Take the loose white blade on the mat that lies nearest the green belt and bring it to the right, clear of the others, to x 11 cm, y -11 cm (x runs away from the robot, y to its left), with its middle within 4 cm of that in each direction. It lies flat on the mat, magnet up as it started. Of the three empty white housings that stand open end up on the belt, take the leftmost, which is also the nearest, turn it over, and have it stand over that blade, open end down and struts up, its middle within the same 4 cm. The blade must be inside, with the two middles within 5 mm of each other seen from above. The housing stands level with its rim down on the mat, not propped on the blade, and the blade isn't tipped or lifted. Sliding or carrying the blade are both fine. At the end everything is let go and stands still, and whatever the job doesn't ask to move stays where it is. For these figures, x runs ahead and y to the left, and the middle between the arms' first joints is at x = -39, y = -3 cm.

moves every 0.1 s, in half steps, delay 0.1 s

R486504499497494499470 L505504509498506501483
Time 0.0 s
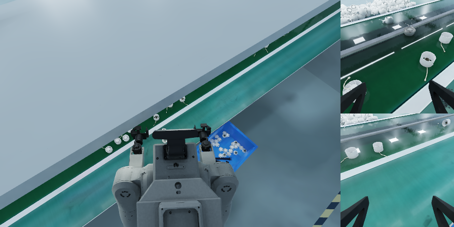C563 R564818388496538592600499505089e567806229 L444819383498538592600501502089e454806225

R467512496495488499469 L513508518495512503483
R446518494490480494482 L521514532491522505491
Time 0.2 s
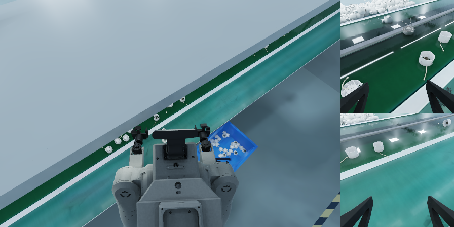C563 R563818388494539592600498507068e568806229 L445820383500540592600500499076e453806225

R431522496487476494500 L523512544492528507500
R446518499491480496500 L513508539494522506500
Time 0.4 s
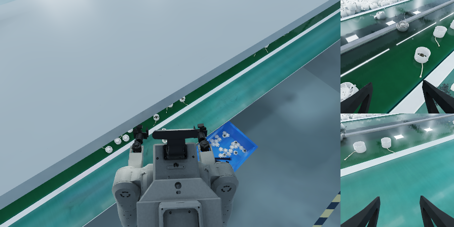C563 R558820387490541591599497512056e570806229 L447822385505543590600500494071e450807227

R450516501491480496500 L512510537494522506500
R441522497487476494500 L521514541492528507500
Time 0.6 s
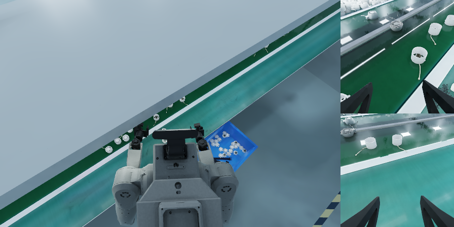C563 R551822387482545588597496522057e574806232 L449822390514545588599502483071e442809234

R443518498490478494500 L523516535492524507500
R444514500490480494500 L510510541493522508500
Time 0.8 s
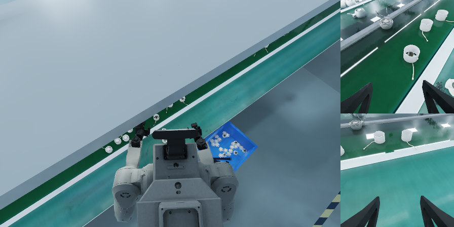C563 R544823387475549584595495531057e577807235 L453826393522549584596502473071e437810238

R439520498487476494500 L516510544492526507500
R443518498490478494500 L519512537494524506500
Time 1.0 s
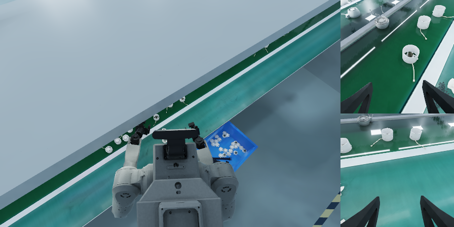C563 R539825387471552580592494538057e580808238 L455827396528551581594502466071e432810244

R447516500492480493500 L508510542492522507500
R440520500489478493500 L513514543491526508500
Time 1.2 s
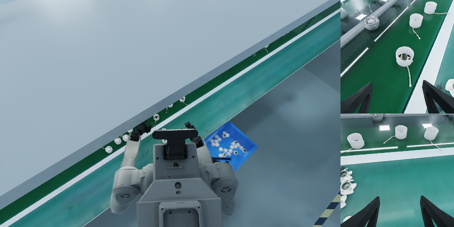C563 R533826386465555576589494545057e583809242 L457828400534554577591502458071e427810251

R444518500488478495500 L516514537492522507500
R446514503490480494500 L507508544495520507500
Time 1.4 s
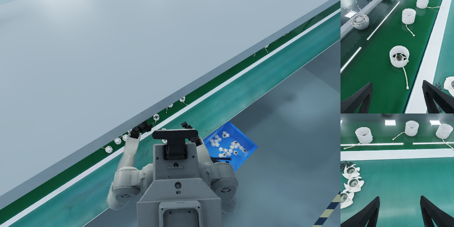C563 R528828386462558571586494551057e585809245 L460830402540557572587501451071e423810255

R441518502489478493500 L512512544492526507500
R444516500490478494500 L514516536492524507500
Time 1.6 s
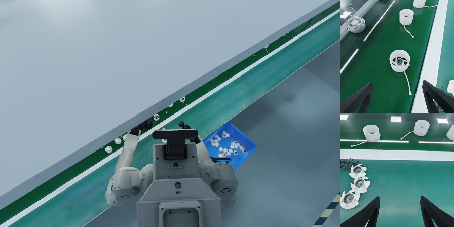C563 R521830386457562565581494559057e587810252 L463832406546559566582501443071e418809263

R445514501493478495500 L503506545495520507500
R445518501492478493500 L507508544495524507500
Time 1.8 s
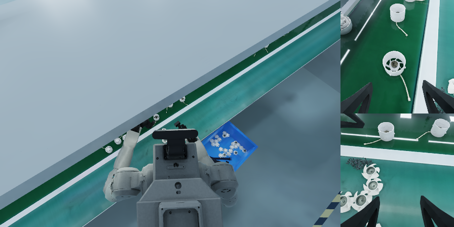C563 R515831385452564560576496565057e588811256 L465834408550562561578500437071e415808269

R449518499490480494500 L512512537494522506500
R455510503491484496500 L497502532499512505500
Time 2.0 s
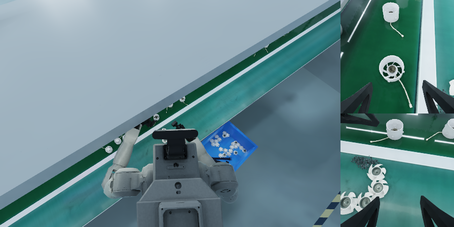C563 R508833385449568553569496572057e590811263 L468835412555564553571498429071e412806277

R460510502493486495500 L492498523499506505500
R467512503494488494500 L500504512498506504500
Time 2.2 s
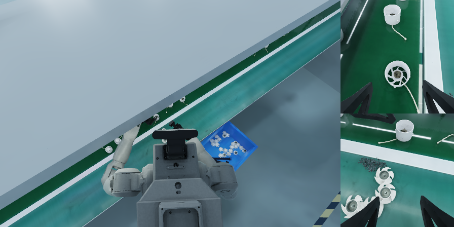C563 R505834385447569549566497575057e590812267 L467835416555565552569499428071e411805282

R469510499494488497500 L500508507498506504500
R478508499494492497500 L495506507499506503500
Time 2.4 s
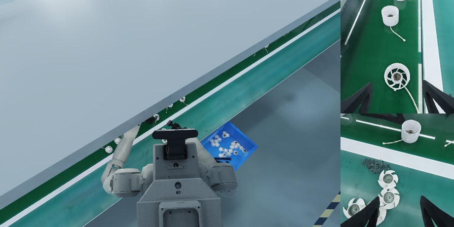C563 R501834386446571546563497578057e591812272 L468834417557565550567499426071e410804284

R487506501496496498500 L497504506
R486506499497496499500 L492500507
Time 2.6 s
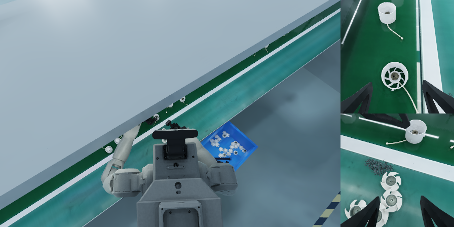C563 R499835386445572542560498580057e591812275 L469836416558566548565498424071e410804285

R483508494497494499500 L493498504
R483510494496494498500 L494500501
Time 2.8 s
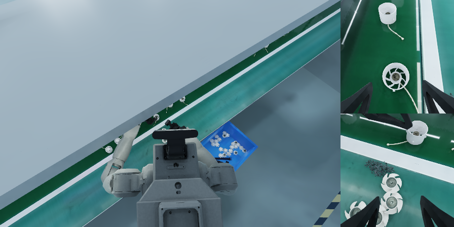C563 R498835386445573542559498581057e591812276 L469836417558566548565498424071e410804285

R485506497496494498500 L494500501
R486506499496494498500 L495500503
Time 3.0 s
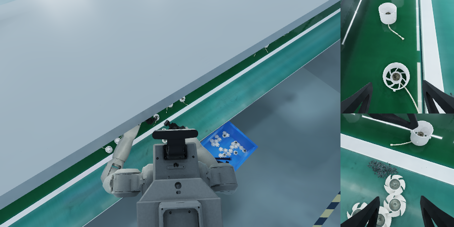C563 R496836386444573540557499582057e591812278 L469836417558566548565498424071e410804285

R492504498e489502504
R496504498e488504495
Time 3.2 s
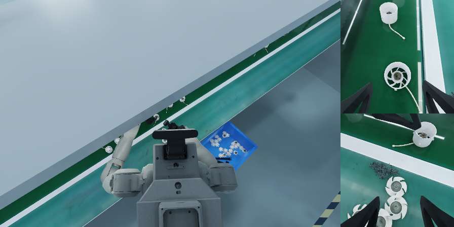C563 R495836386444574538555499583057e591811280 L468836417557566548565499424071e410804286

R495504496
R494506494
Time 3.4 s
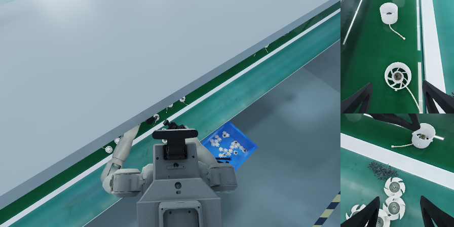C563 R495835387444574538554498584057e590812281 L468836417557566548565499424071e410804286

R496506493
R496506493
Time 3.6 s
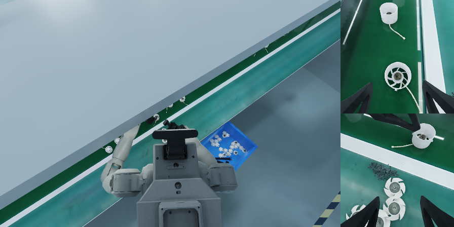C563 R495836387444574538554498584057e590812281 L468836417557566548565499424071e410804286

R497504495
R498502497
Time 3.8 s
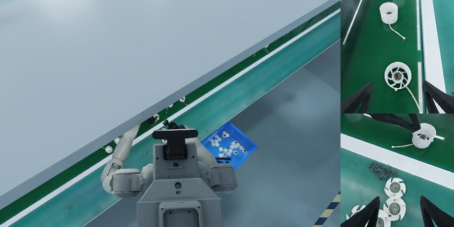C563 R495836387444574538555498584057e589812280 L468836417557566548565499424071e410804286

R500502496
R501502497
hold
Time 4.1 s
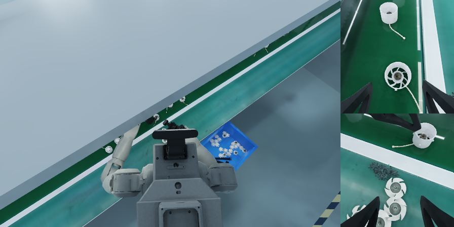C563 R495836386444574538555499584057e589812280 L468836417557566548565499424071e410804286

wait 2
R492508502 L507508505
R486518504 L513516511
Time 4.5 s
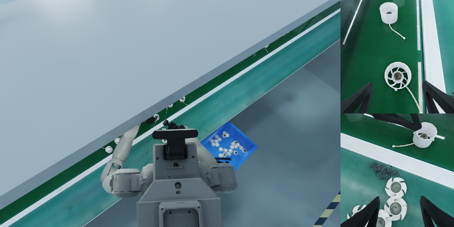C563 R495836386444574537555499584057e589812280 L468836417557567548565499424071e410804286

R477528508 L522526518
R474530510 L525528520
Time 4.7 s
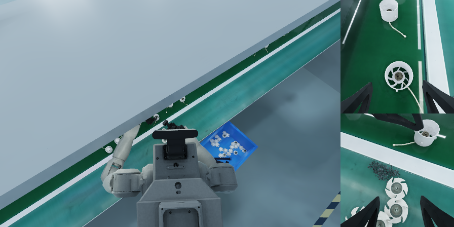C563 R493839386444575537555499584057e588812280 L468839418557567548565499424071e411804287

R475528509 L524526518
R486514508 L515512510
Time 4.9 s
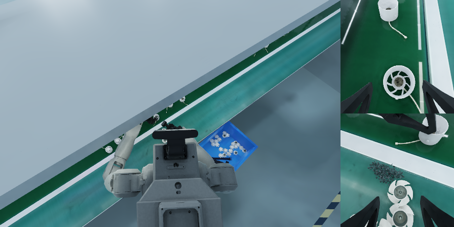C563 R491843386444575536555500584057e586813280 L471842420557567548565499424071e413805289

R492510509 L506512506
R494510510e482504497 L505516504
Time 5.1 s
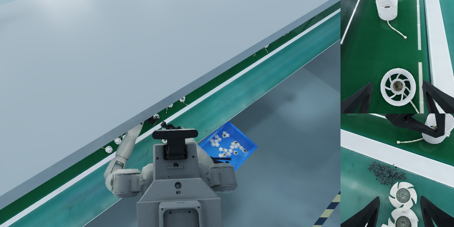C563 R490845386444575536555501584057e584813280 L472843421557567548565499424071e414805289

R494514510e481504495 L505516504
R490512503 L508516502
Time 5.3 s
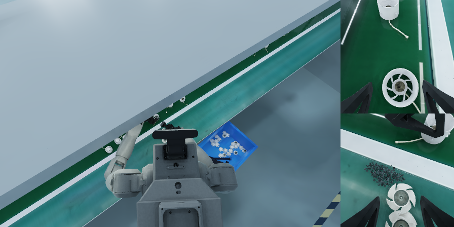C563 R489846387445575537555499584057e583813280 L472845421557567548565499424071e415805290

R493510504 L508512502
R498512504 L504512502
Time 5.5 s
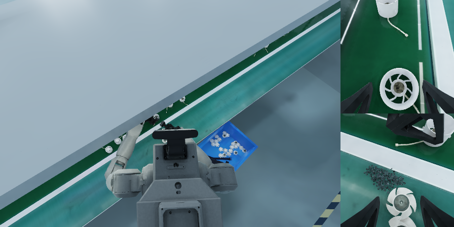C563 R488847388444574537554499584057e581814280 L472846421557567548565499424071e415805290

R498512504 L504512502
R500508504 L504510502
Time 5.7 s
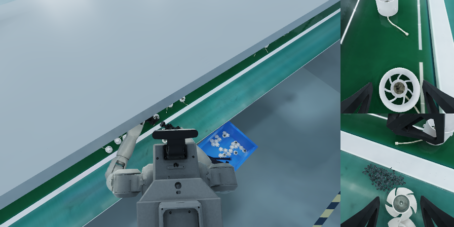C563 R488848388444574537554500584057e581814280 L472848421557567548565499424071e416806290

R500504504500500500495 L505504501500500500495
R499500503500500500495 L504498502500500500495
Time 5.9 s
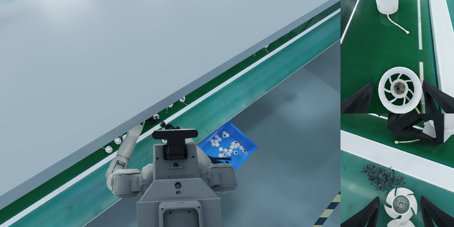C563 R488849388444574537554500584057e581814280 L472849421557567548565499424070e416806290

R500498504503500501492e493502495 L504496502500500500492
R500496504503500501492e493502495 L503498501500500500492
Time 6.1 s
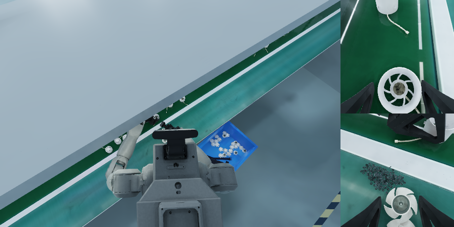C563 R488849388444575537554499584052e581814280 L473849421557567548565499424065e416806290

R498498501501502502492 L503498501500500500492
R500500500500500500492 L502500499500500500492
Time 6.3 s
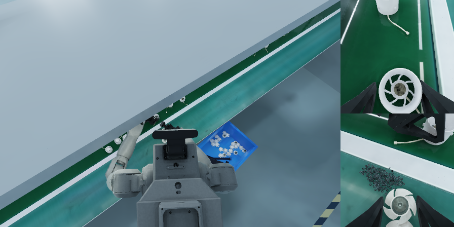C563 R488849389444574537555499584046e580814279 L472849422557567548565499424060e416806290

R499500498500500500492 L502500499500500500492
R501498502500500500492 L500500500500500500492
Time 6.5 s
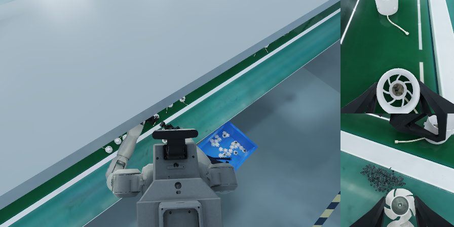C563 R488849388444574537555499584040e580814279 L473849422557567548565499424054e416806290

R501500502500500500492 L500500500500498500492
R501500502500500500495 L500500500500498500495
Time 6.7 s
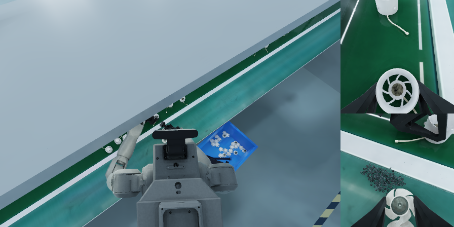C563 R488849388444574537555499584038e580814279 L473849422557567548565499424052e416806290

R501498502500500500495 L500502500500500500495
R500498500500500500506 L500500500500500500506
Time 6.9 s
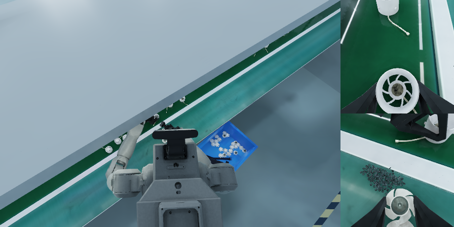C563 R488849388444574537555499584038e580814279 L473849422556567548565499424052e416806290

hold
hold
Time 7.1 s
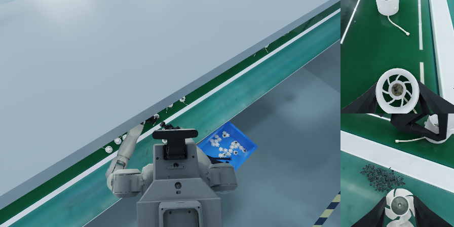C563 R488849388444574537555499584038e580814279 L473849422556567548565499424052e416806290

hold
R499494505 L500486500
R498488508 L500472500
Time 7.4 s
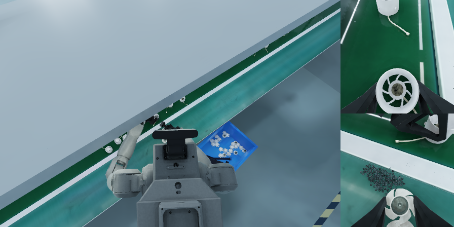C563 R488849388444574537555499584038e580814279 L473848422556567548566499424052e416806290

R510472510 L503454498496498493500
R525462511 L506446494492496486500
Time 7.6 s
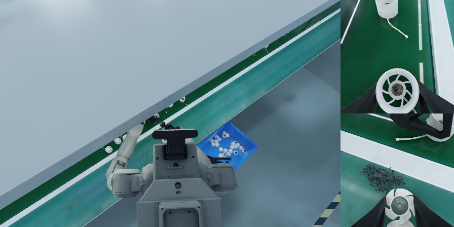C563 R488849388444575536555500584038e580814279 L474845422557567548566498425052e416806290

R550464519 L507456492491494480500
R574480524 L512468489487492477500
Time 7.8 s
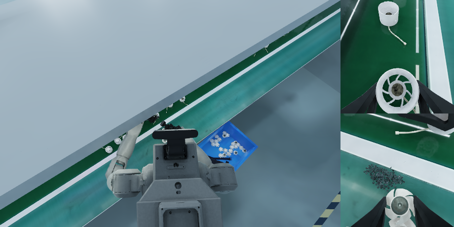C563 R490845389444574536554501584038e582813280 L473839422559565547567493426052e416806290

R572494516e538492494 L516484484485494478500
R569500511e535492489 L522488483487494477500
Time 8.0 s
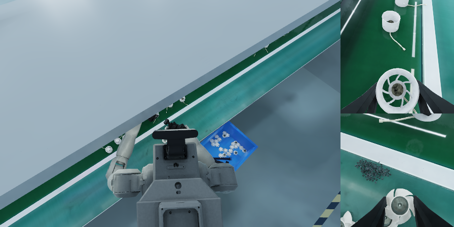C563 R496843391444574536555500584038e585813281 L473836422562563547568487428052e417806290

R563496510 L518482487487494477500
R568504502 L516480488487492477500
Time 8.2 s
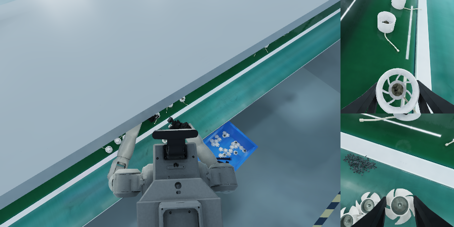C563 R504841395444574538555499583038e589812281 L475835420566560545568476431052e420807289

R576514507 L517478486486492476500
R573512511 L518474487486492476500e519508489
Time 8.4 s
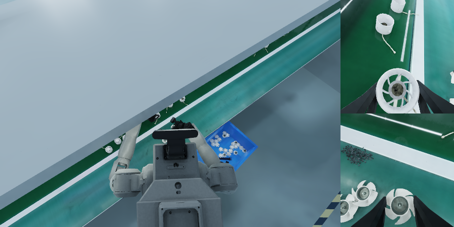C563 R511842395444574537555500584038e593811280 L476833419569557544568467435052e422808288

R558512508 L517482486488494479500e513506490
R532512500 L509490492494498490500
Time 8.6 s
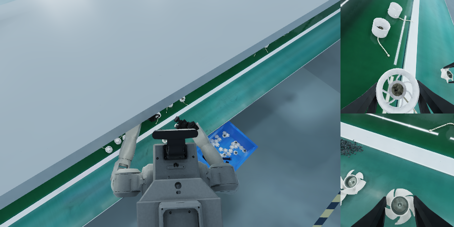C563 R518842397444574538555499584038e597810280 L477830418573553543567458438052e424809287

R522520499 L508488493493496488500
R519522501 L509482492490494483500
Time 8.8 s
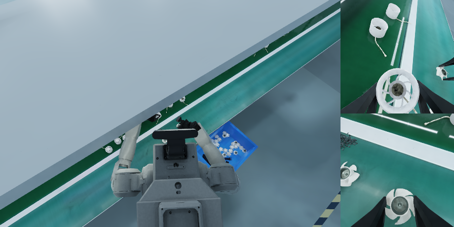C563 R521843397445574538555498584038e599809279 L478829417574551543566455440052e425810286

R521526500 L513482490489494481500
R521522500e499500491 L515490489491496484500e502502492
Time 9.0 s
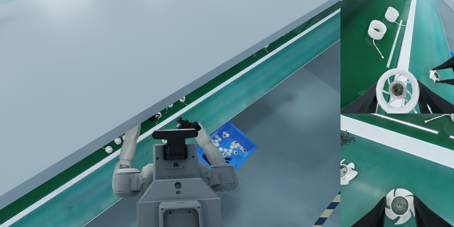C563 R522845397444574538555499584038e599809279 L478827416576548543564449443052e427810285

R512512497e495502491 L510494494495498491500e488498495
R503508498 L505492493496498493500
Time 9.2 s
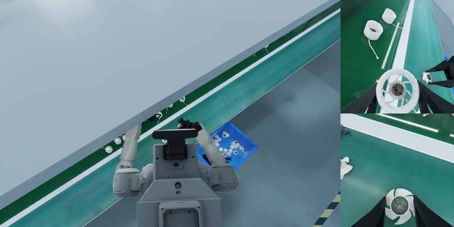C563 R525847398444574537555499584038e600809279 L481826415579545543562443446052e428811285

R496506498 L497488495494496490500
R499508498 L505486493492496486500
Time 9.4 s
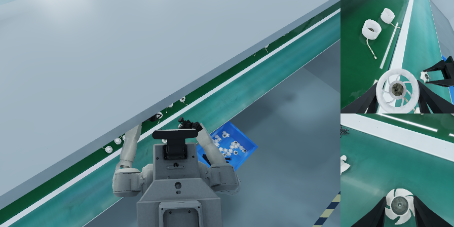C563 R525847398444574538555499583038e599809278 L480825415579544543562441447052e427811284

R501510497 L516488491490496487500e499500494
R501508497 L516486491492496486500e493500492
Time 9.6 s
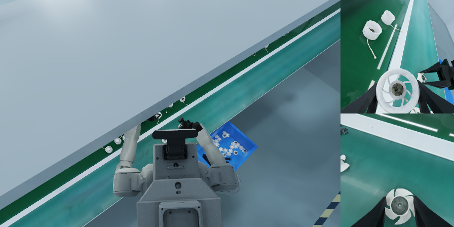C563 R525848398444574538555499584038e599809278 L479825415580542543560439449052e428811284

R499506498 L505490493495500491500
R499504498 L492498498
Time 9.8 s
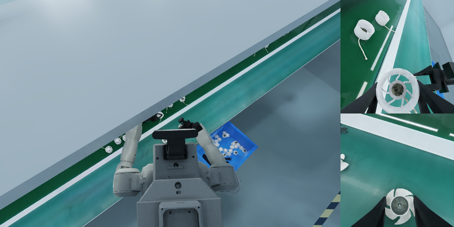C563 R525848398444574537555499584038e599809278 L483823414582539543557433452052e428811283

hold
hold
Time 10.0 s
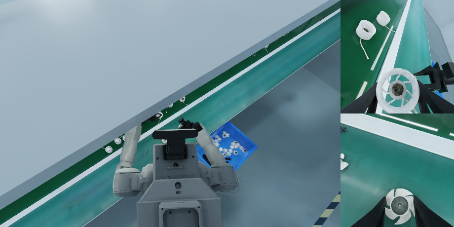C563 R525848398444574537555499584038e599809278 L482823414582539543557433453052e428811283

hold
R499502498500500500521 L502496496497498495500
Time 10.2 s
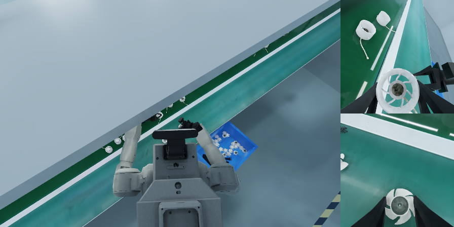C563 R525848398444574537555499584038e599809278 L482823414582539543557433453052e428811283

R499502498500500500521 L504490495494496490500
R502488496500500500513 L508482491488492479500
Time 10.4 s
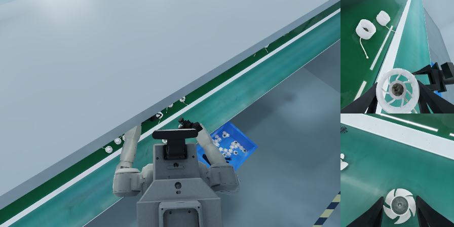C563 R525848398444574537555499584051e599809278 L481822414582538543556431454052e428811282

R504476495 L520472486483490471500e472494484
R500458496504498511515 L520470479483492471500e472494479
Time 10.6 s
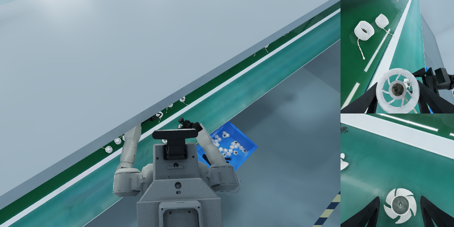C563 R525848397444574537555499584057e599809278 L483820413584532544550423460052e428811281

R498444497507496521515 L506474483482490473500
R493446500510494529509 L505472488481488472500
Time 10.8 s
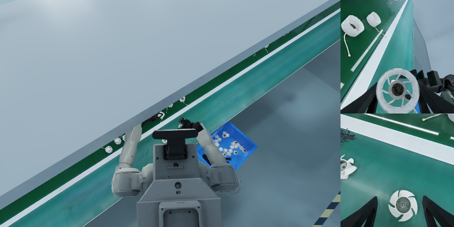C563 R524845397442572537554500584063e600809277 L485817411586527544544417465052e426811280

R480454498510492533500 L516470484482490469500e510506473
R476456498511492535500 L525468479484492468500e518506471
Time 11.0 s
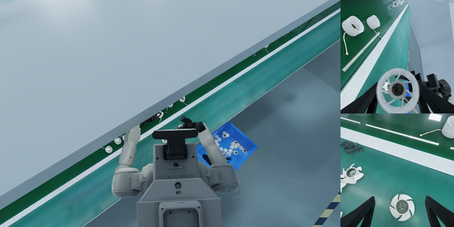C563 R524837397432562539551503586071e600809275 L484814410586521547536410475052e427811277

R474456499509492536500 L518470483482490469500
R477458500509494536500 L514470485482488469500
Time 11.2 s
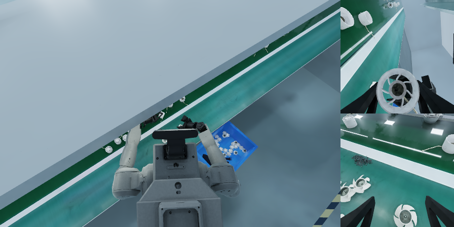C563 R521832397423551539548506588071e598809273 L486811408586514549526405482052e429812274

R479456503511494535500 L524468482481490467500e523506468
R478456501511492535500 L527468480481490467500e503502468
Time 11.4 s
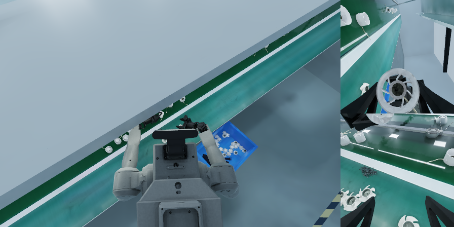C563 R519827397416539538545508589071e595810273 L487807407585508552515402489052e434813271

R478458501509492536500 L513472483481490472500
R480456505509494536500 L502472487483488471500
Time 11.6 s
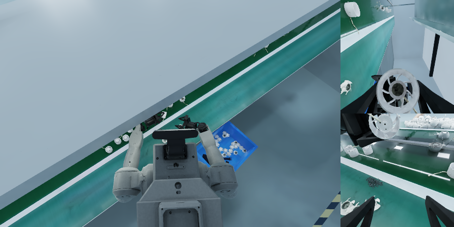C563 R516823397411526537540510591071e592811272 L490804405584502554504400497052e435813268

R480454505511494535500 L514468485483488466500e495498468
R478452506512494537500 L526468481481490467500e487496469
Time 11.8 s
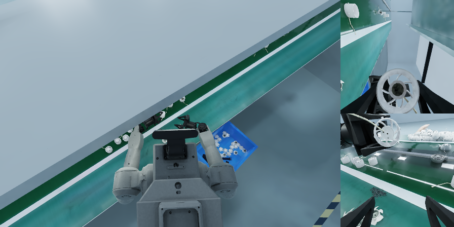C563 R514819397407513535536512592071e589812272 L490801405581496558493400503052e436814265

R479452507512494537500 L514474480482492473500
R479452507511492535500 L496480493486488480500
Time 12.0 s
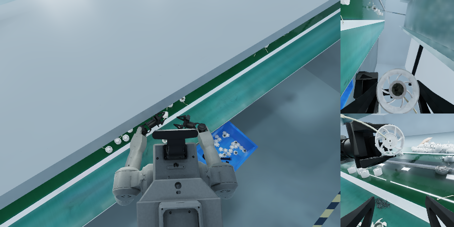C563 R513816396406503533533513593071e586813272 L494798402580491559483402508052e436813263

R480448509511492535500 L508484491491494484500
R482446513512494537500 L512492493495498491500e502500492
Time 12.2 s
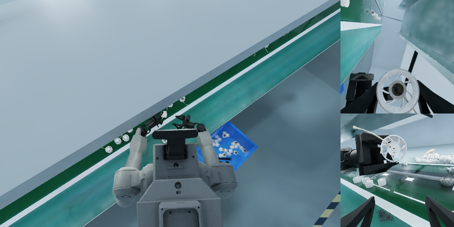C563 R510810396405486529527513595071e581814273 L492796402576489564475404513052e437814260

R483452510510496533500 L502496499e492498498
R484468509506496522500
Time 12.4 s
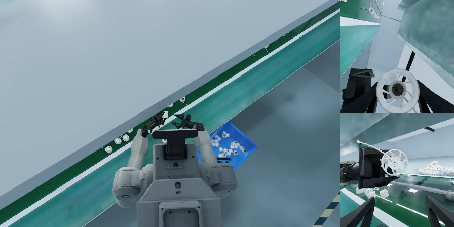C563 R508806397407473526524513596071e577814275 L494796401575488565472405515052e438814259

R488472507505496518500 L497498502
R492474507507498517500
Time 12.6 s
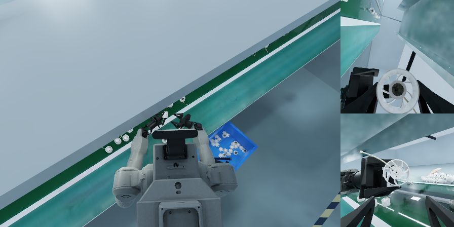C563 R507803397409467525522513597071e574815276 L494796401575488565472405515052e438814259

R492474507506498515500
R491478505504498514500
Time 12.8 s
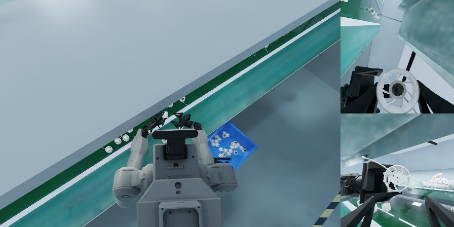C563 R506801397410462523520512597071e572815278 L494796401575488565472405515052e438814259

R494480506504498511500
R496482505504498511500
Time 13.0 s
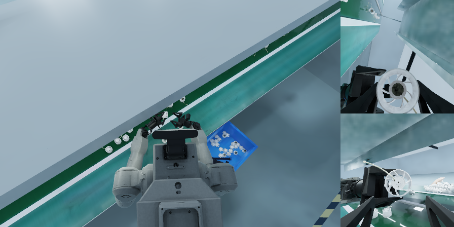C563 R505799397413456521518511598071e569815279 L494796401575488565472405515052e438814259

R496480505504498511500
R496482505504498511500
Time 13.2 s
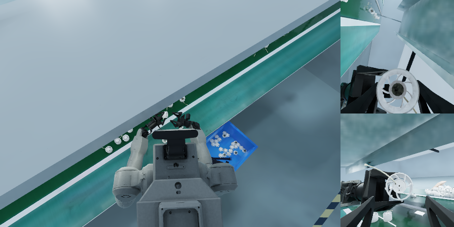C563 R505798397414453520517511598071e568815279 L494796401575488565472405514052e438814259

R499486505503498505500
R500492507
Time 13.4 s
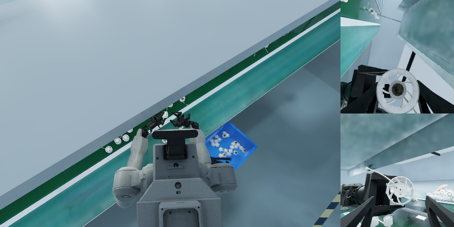C563 R504797397416450519516510598071e566815280 L494796401575488565472405514052e438814259

R500494504
R502496503
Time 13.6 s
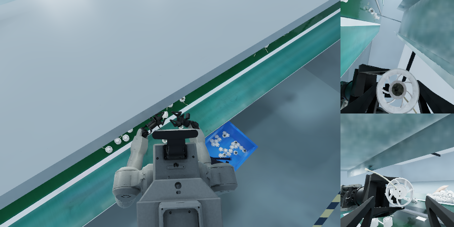C563 R504796398416450519516510598071e566815280 L493796401575488565472405514052e438814259

R502496503
R501496502
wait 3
R488496503
R473492506
R467490507
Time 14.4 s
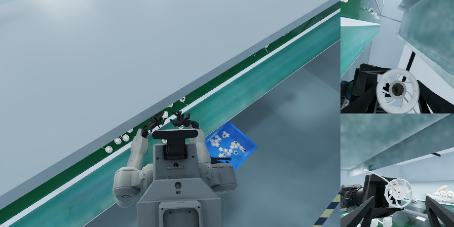C563 R504796398416450519516510598071e566815281 L493796401575488565472405514052e438814259

R463490503
R469494502
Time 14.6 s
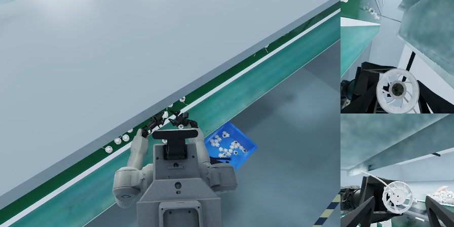C563 R501795399415450519516509598071e565815282 L493796401575488565472405514052e438814259

R479496503
R481498504
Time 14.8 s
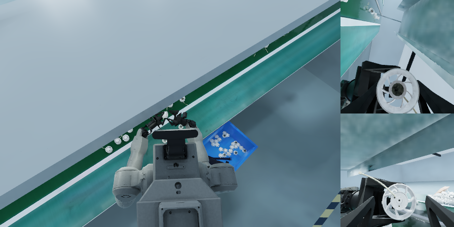C563 R498794399416450518516509598071e563815282 L493796401575488565472405514052e438814259

R483498503
R482500501
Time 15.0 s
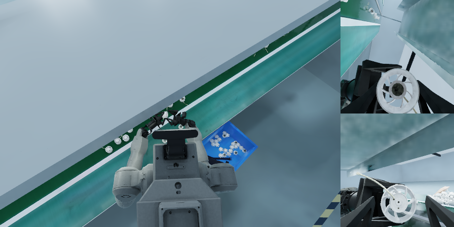C563 R497794399416450518516510598071e562815283 L493796401575488565472405514052e438814259

R482500501e505500504
R482500501e507500505
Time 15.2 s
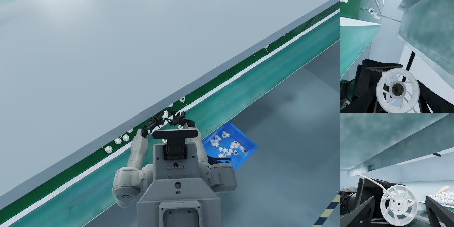C563 R495794400416450519516510598071e562815283 L493796401575488565472405514052e438814259

R491500501501500502495
R502502503501502502495
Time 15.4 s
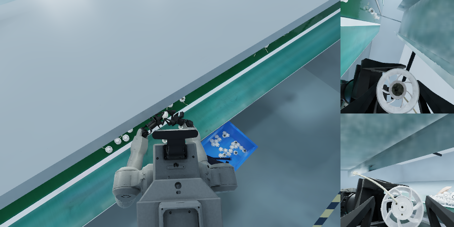C563 R493794399415450518515510598071e562815284 L493796401575488565472405514052e438814259

R502502503500502500492
R500500500500502500492
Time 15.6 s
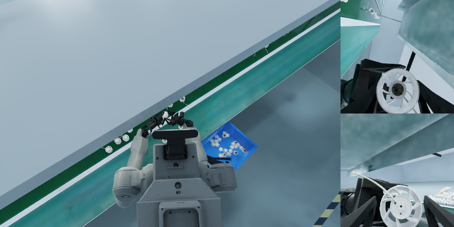C563 R493794399416449518515510598066e562815284 L493796401575488565472405514052e438814259

R500500500500500500492
R500500500500500500492
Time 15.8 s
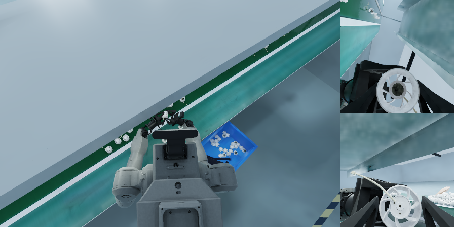C563 R493794400416449518516510598059e562815284 L493796401575488565472405514052e438814259

R500500500500500500492
R500500500500500500492
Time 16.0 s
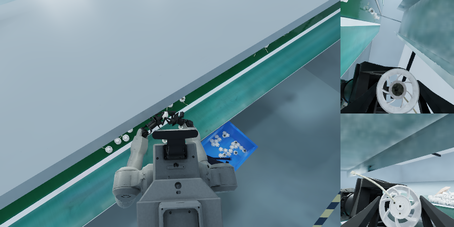C563 R493794400416449518516510598054e562815284 L494796401575488565472405514052e438814259

R500500500500500500492
R500500500500500500495
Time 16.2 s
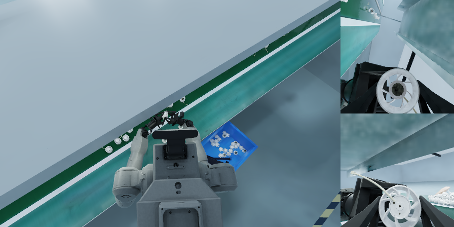C563 R493794400416449519516510598053e562815284 L494796401575488565472405514052e438814259

R500500500500500500495
R500500500500500500506
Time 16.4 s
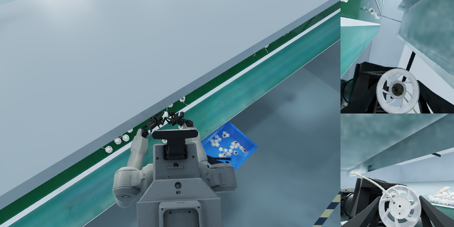C563 R493794400416449519516510598053e562815284 L494796401575488565472405514052e438814259

hold
hold
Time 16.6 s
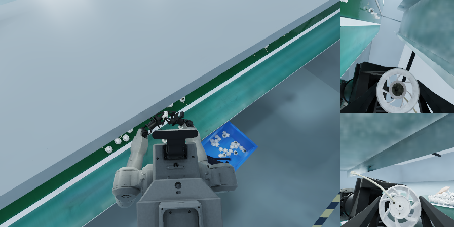C563 R493794400416449519516510598053e562815284 L494796401575488565472405514052e438814259

hold
L500500500500500500520
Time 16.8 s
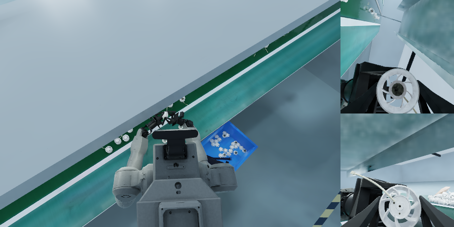C563 R493794400416449519516510598053e562815284 L494796401575488565472405514052e438814259

L500500500500500500520
L500500500500500500514
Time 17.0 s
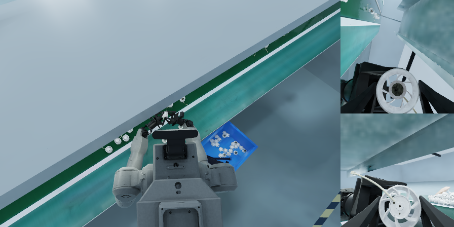C563 R493794400416449519516510598053e562815284 L493796401575488565472405514064e438814259

hold
hold
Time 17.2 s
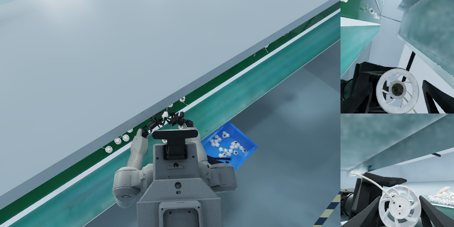C563 R493794400416449519516510598053e562815284 L493796401575488565472405514071e438814259

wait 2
R508498498 L489504502
R514498496 L478506501
R531510494496504493500 L453512495
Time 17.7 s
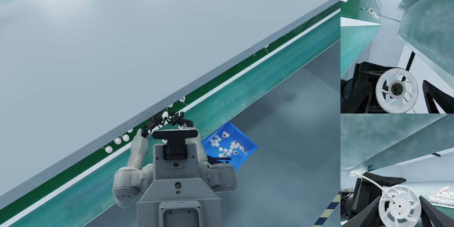C563 R493794400416449519516510598053e563815284 L493795401575487565471405514071e437813259

R544518488495508487500 L434520489
R532518488496506489500 L453520490
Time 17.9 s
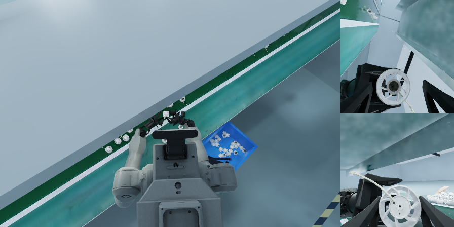C563 R496793400415451520518509598053e565815283 L488795401575486565471405513071e435813258

R529536483493506483500 L457524481
R534542483492510477500 L449518472e446482474
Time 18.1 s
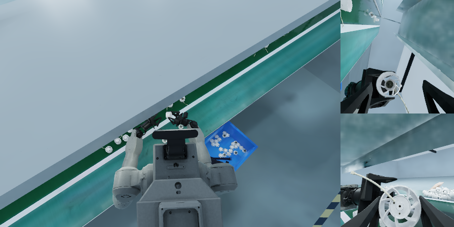C563 R500794399414454522520510597053e568815281 L483797401575487565472405513071e431812257

R533534481494508481500 L451516475e441480474
R542546481492510477500 L457518481
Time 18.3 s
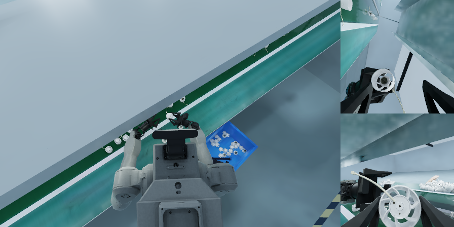C563 R503798398411463527525511596053e571815277 L478799397575486565470405514071e427811254

R546552480490512471500 L465512483
R532534479494508481500 L483506487
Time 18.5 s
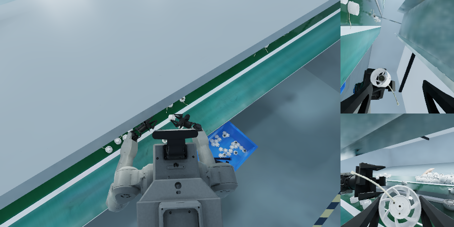C563 R507803397410471532530511595053e576815273 L473800396575488565472405514071e422809252

R537540481492508482500 L494504494e473490497
R540546482491512475500 L499504498e470490501
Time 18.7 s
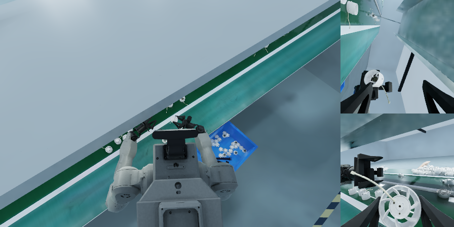C563 R511807396409479536534512593053e580814269 L472800395575487565471405514071e421809252

R529530483494508481500 L497504499
R536540479493508479500 L496500500
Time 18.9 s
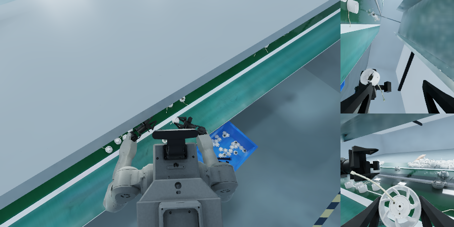C563 R513810395409485539538511592053e582813267 L473801394575487565471405514071e419808251

R544548480491512473500
R531530482494508481500
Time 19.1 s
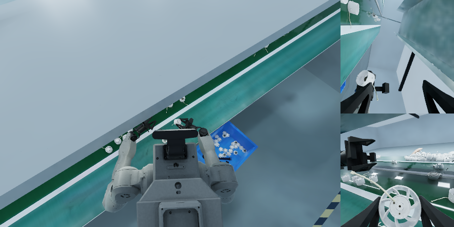C563 R518814393410495543543510590053e585812263 L472801395575488565472405514071e418807251

R536540479491508480500 Le480492505
R542548481490512474500 Le477492504
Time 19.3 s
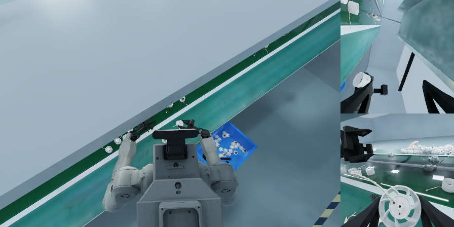C563 R522818392412503547547509588053e589811259 L472800395575487565472405514071e418807251

R531532482495508482500
R536538479494508481500 L494500501
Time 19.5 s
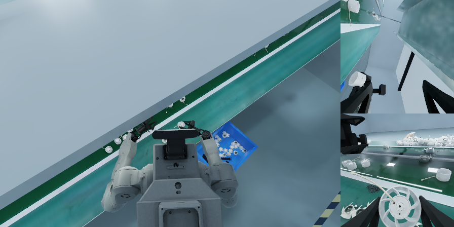C563 R525822391414511550551508586053e591810257 L473801394575488565472405515071e416807251

R537544481492510477500
R531534482492508482500
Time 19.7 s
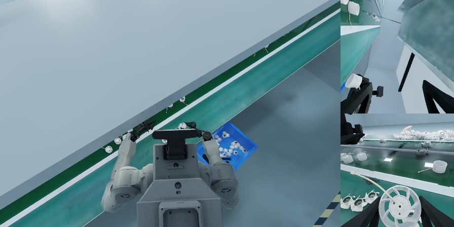C563 R529826389417518552554506584053e593809254 L472801394575488565472405514071e416807251

R528530484493506483500
R524526486496506484500
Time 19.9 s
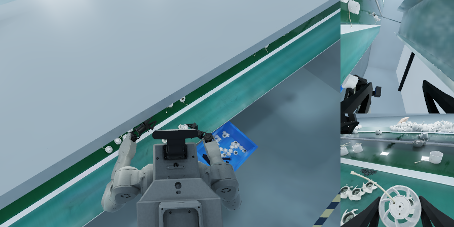C563 R532829388420525554557505582053e595808252 L472801394575488565472405514071e416807251

R523522487496506486500
R521522488496506489500 Le486496504
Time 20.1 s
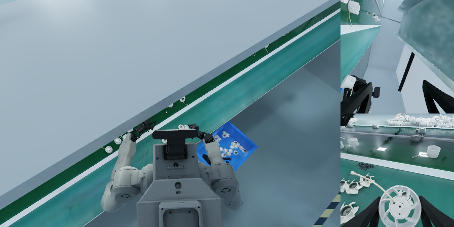C563 R534831387422529556559503581053e596807250 L472801394575488565472405514071e416806251

R515516489495504491500 Le486494504
R509510492497502495500
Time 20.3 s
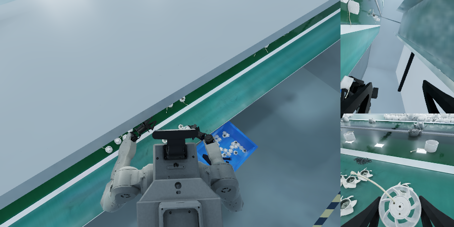C563 R536833386425533557561502580053e597807249 L473801394575488565472405515071e415806251

R509508495499502494500 L498498504
R511510496499504494500
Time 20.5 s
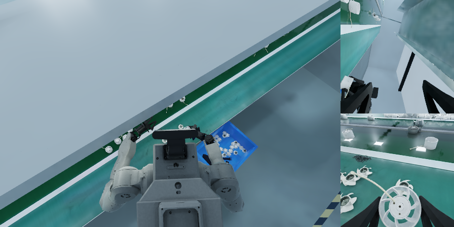C563 R537834386426535557561501579053e597806248 L472801394575488565472405514071e414806251

R512512493499504494500
R511514491496502493500
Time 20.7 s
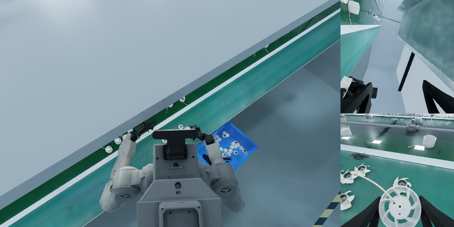C563 R538835386427536558562500578053e598806248 L472801394575488565472405514071e414806252

R508510493
R504502495
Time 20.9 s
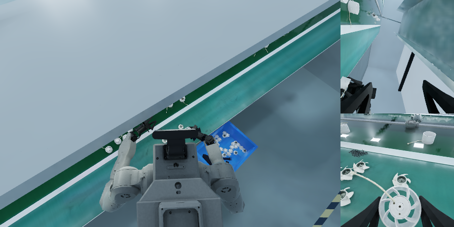C563 R539836385428539558563500578053e598806247 L472801394575488565472405514071e414806252

hold
hold
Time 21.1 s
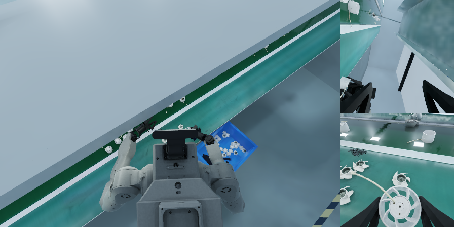C563 R539836385428539558563500578053e598806247 L472801394575488565472405514071e414806252

hold
hold
hold
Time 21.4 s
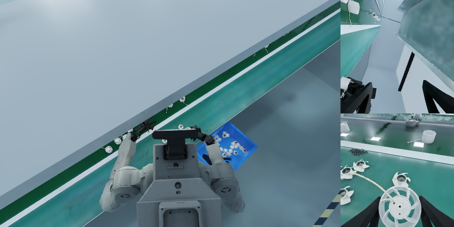C563 R539836385428539558563500578053e599806247 L472801394575488565472405514071e414806252

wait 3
R490504510
R479508519
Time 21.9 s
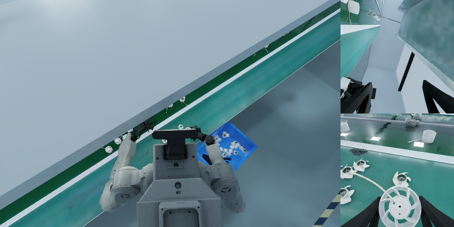C563 R539836385428539558563500578053e599806247 L472801394575488565472405514071e414806252

R462510538
R448510550
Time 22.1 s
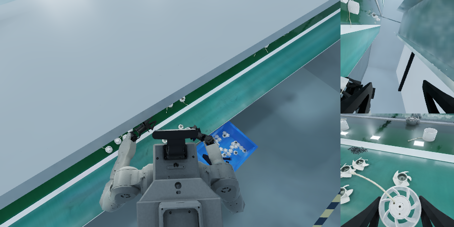C563 R538838386429540557563500578053e598806249 L472801394575488565472405514071e414806252

R460502543
R467502540
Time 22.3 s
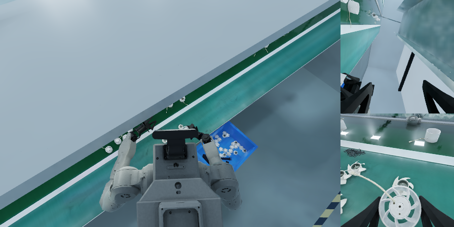C563 R533839390428540557563500578053e595808253 L472801394575488565472405514071e414806252

R469510534
R475514528
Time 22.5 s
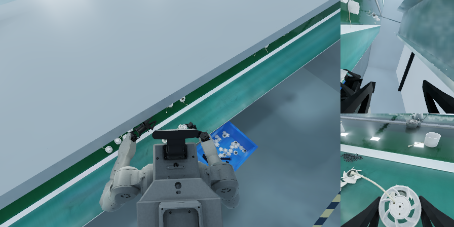C563 R531839393428539558563500578053e593809255 L472801394575488565472405514071e414806252

R472508523
R480508521499502498500
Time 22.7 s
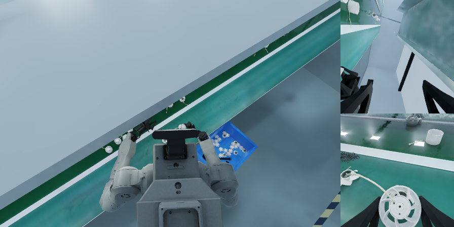C563 R528842395429540557563500578053e591810258 L472801394575488565472405514071e414806252

R485506518
R485506513493500492500
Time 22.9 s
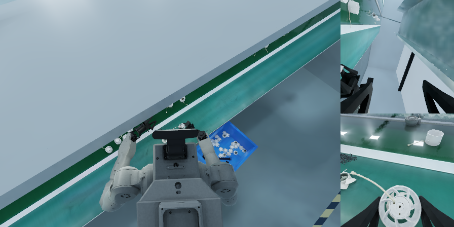C563 R527843397429541558563500577053e590811260 L472801394575488565472405514071e414806252

R486510512490500487500
R487504514490500487500
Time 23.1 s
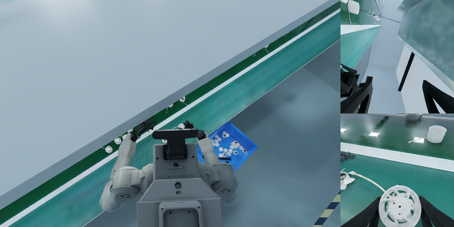C563 R525844397431545557563500577053e589811261 L472801394575488565472405514071e414806252

R493506511484500479500
R495512507477500472500
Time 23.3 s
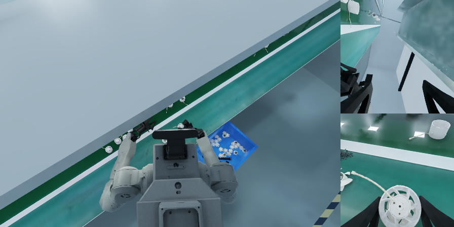C563 R524845398434552554564500577053e589812264 L472801394575488565472405514071e414806252

R499510505482498476500
R503506505488498484500
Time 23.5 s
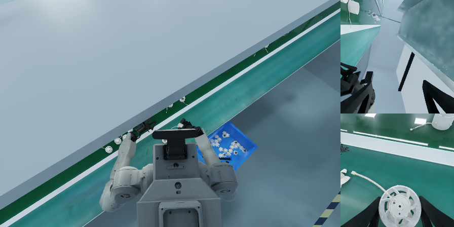C563 R524846399439562550564500577053e591812268 L472801394575488565472405514071e414806252

R505502504495500491500
hold
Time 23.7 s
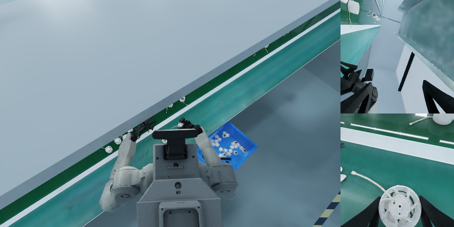C563 R524846399442566548564499577053e592811270 L472801394575488565472405514071e414806252

hold
hold
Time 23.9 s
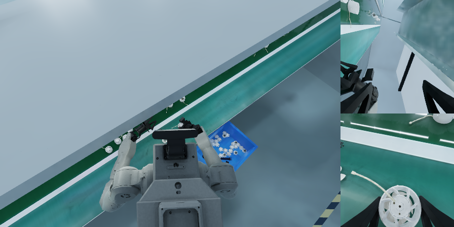C563 R525846399443567548564499577053e592811271 L472801394575488565472405514071e414806252

R497500499500500500518
R497502499500500500518
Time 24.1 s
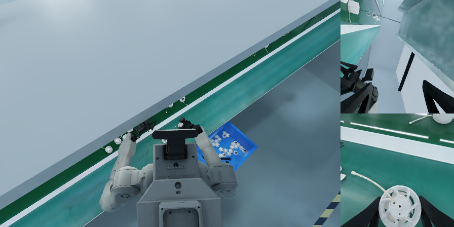C563 R525847399443567548564499577056e592811271 L472801394575488565472405514071e414806252

R497502499500500500512
hold
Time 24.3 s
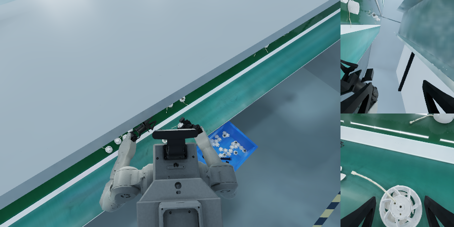C563 R525847399443567547564499577068e592811271 L472801394575488565472405514071e414806252

hold
hold
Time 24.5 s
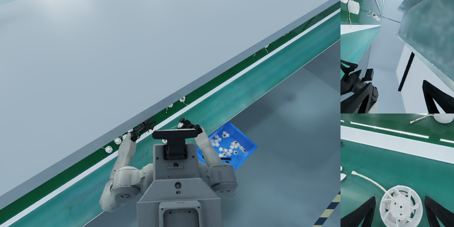C563 R524847399443567547563499577069e592811271 L472801394575488565472405514071e414806252

hold
R503488498
R505476497
R511448491
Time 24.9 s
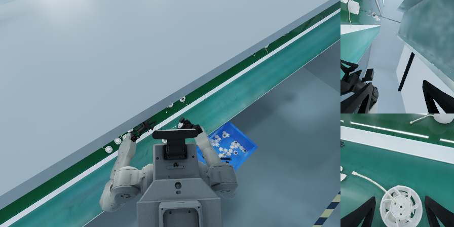C563 R524846399443567548564499577069e592811271 L472801394575488565472405514071e414806252

R520428486
R523432487
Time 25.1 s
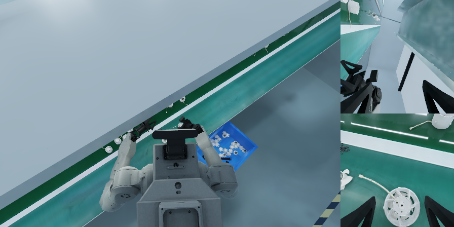C563 R525840398443567548564499577069e594811271 L472801394575488565472405514071e414806252

R518450487
R507478489
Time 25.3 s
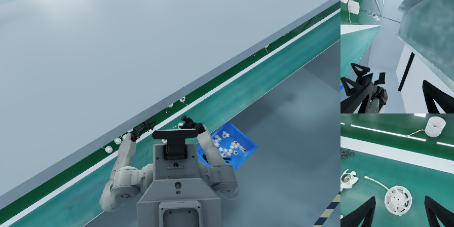C563 R527833398443566549564498577069e596810270 L472801394575488565472405514071e414806252

R502496492
R500502496
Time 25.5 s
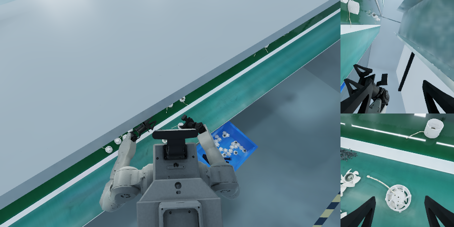C563 R528831397443567549564498577069e597810270 L472801394575488565472405514071e414806252

hold
hold
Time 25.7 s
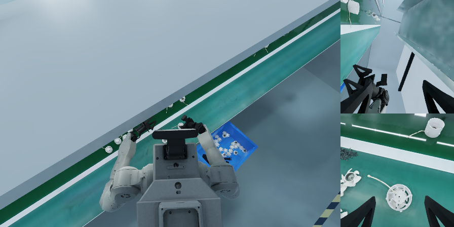C563 R528831397443567548564498577069e597810270 L472801394575488565472405514071e414806252

hold
hold
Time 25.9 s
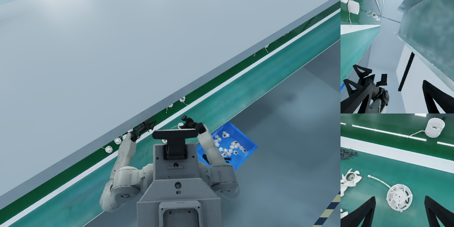C563 R528831397443567548564499577069e597810270 L472801394575488565472405514071e414806252

hold
hold
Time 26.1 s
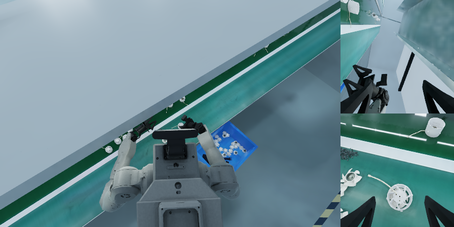C563 R528831396443567548564499577069e597810270 L472801394575488565472405514071e414806252

hold
hold
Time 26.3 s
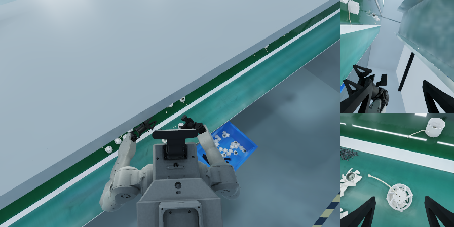C563 R528831396443567548564499577069e597810270 L472801394575488565472405514071e414806252

hold
hold
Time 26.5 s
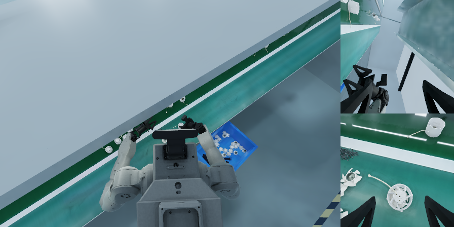C563 R528831396443567548564499577069e597810270 L472801394575488565472405514071e414806252

hold
hold
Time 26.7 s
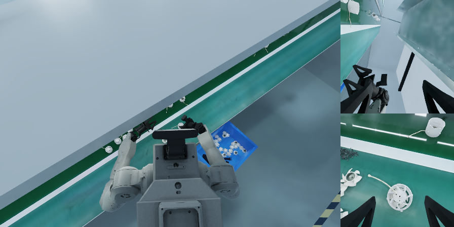C563 R528831396443567548564499577069e597810270 L472801394575488565472405514071e414806252

done
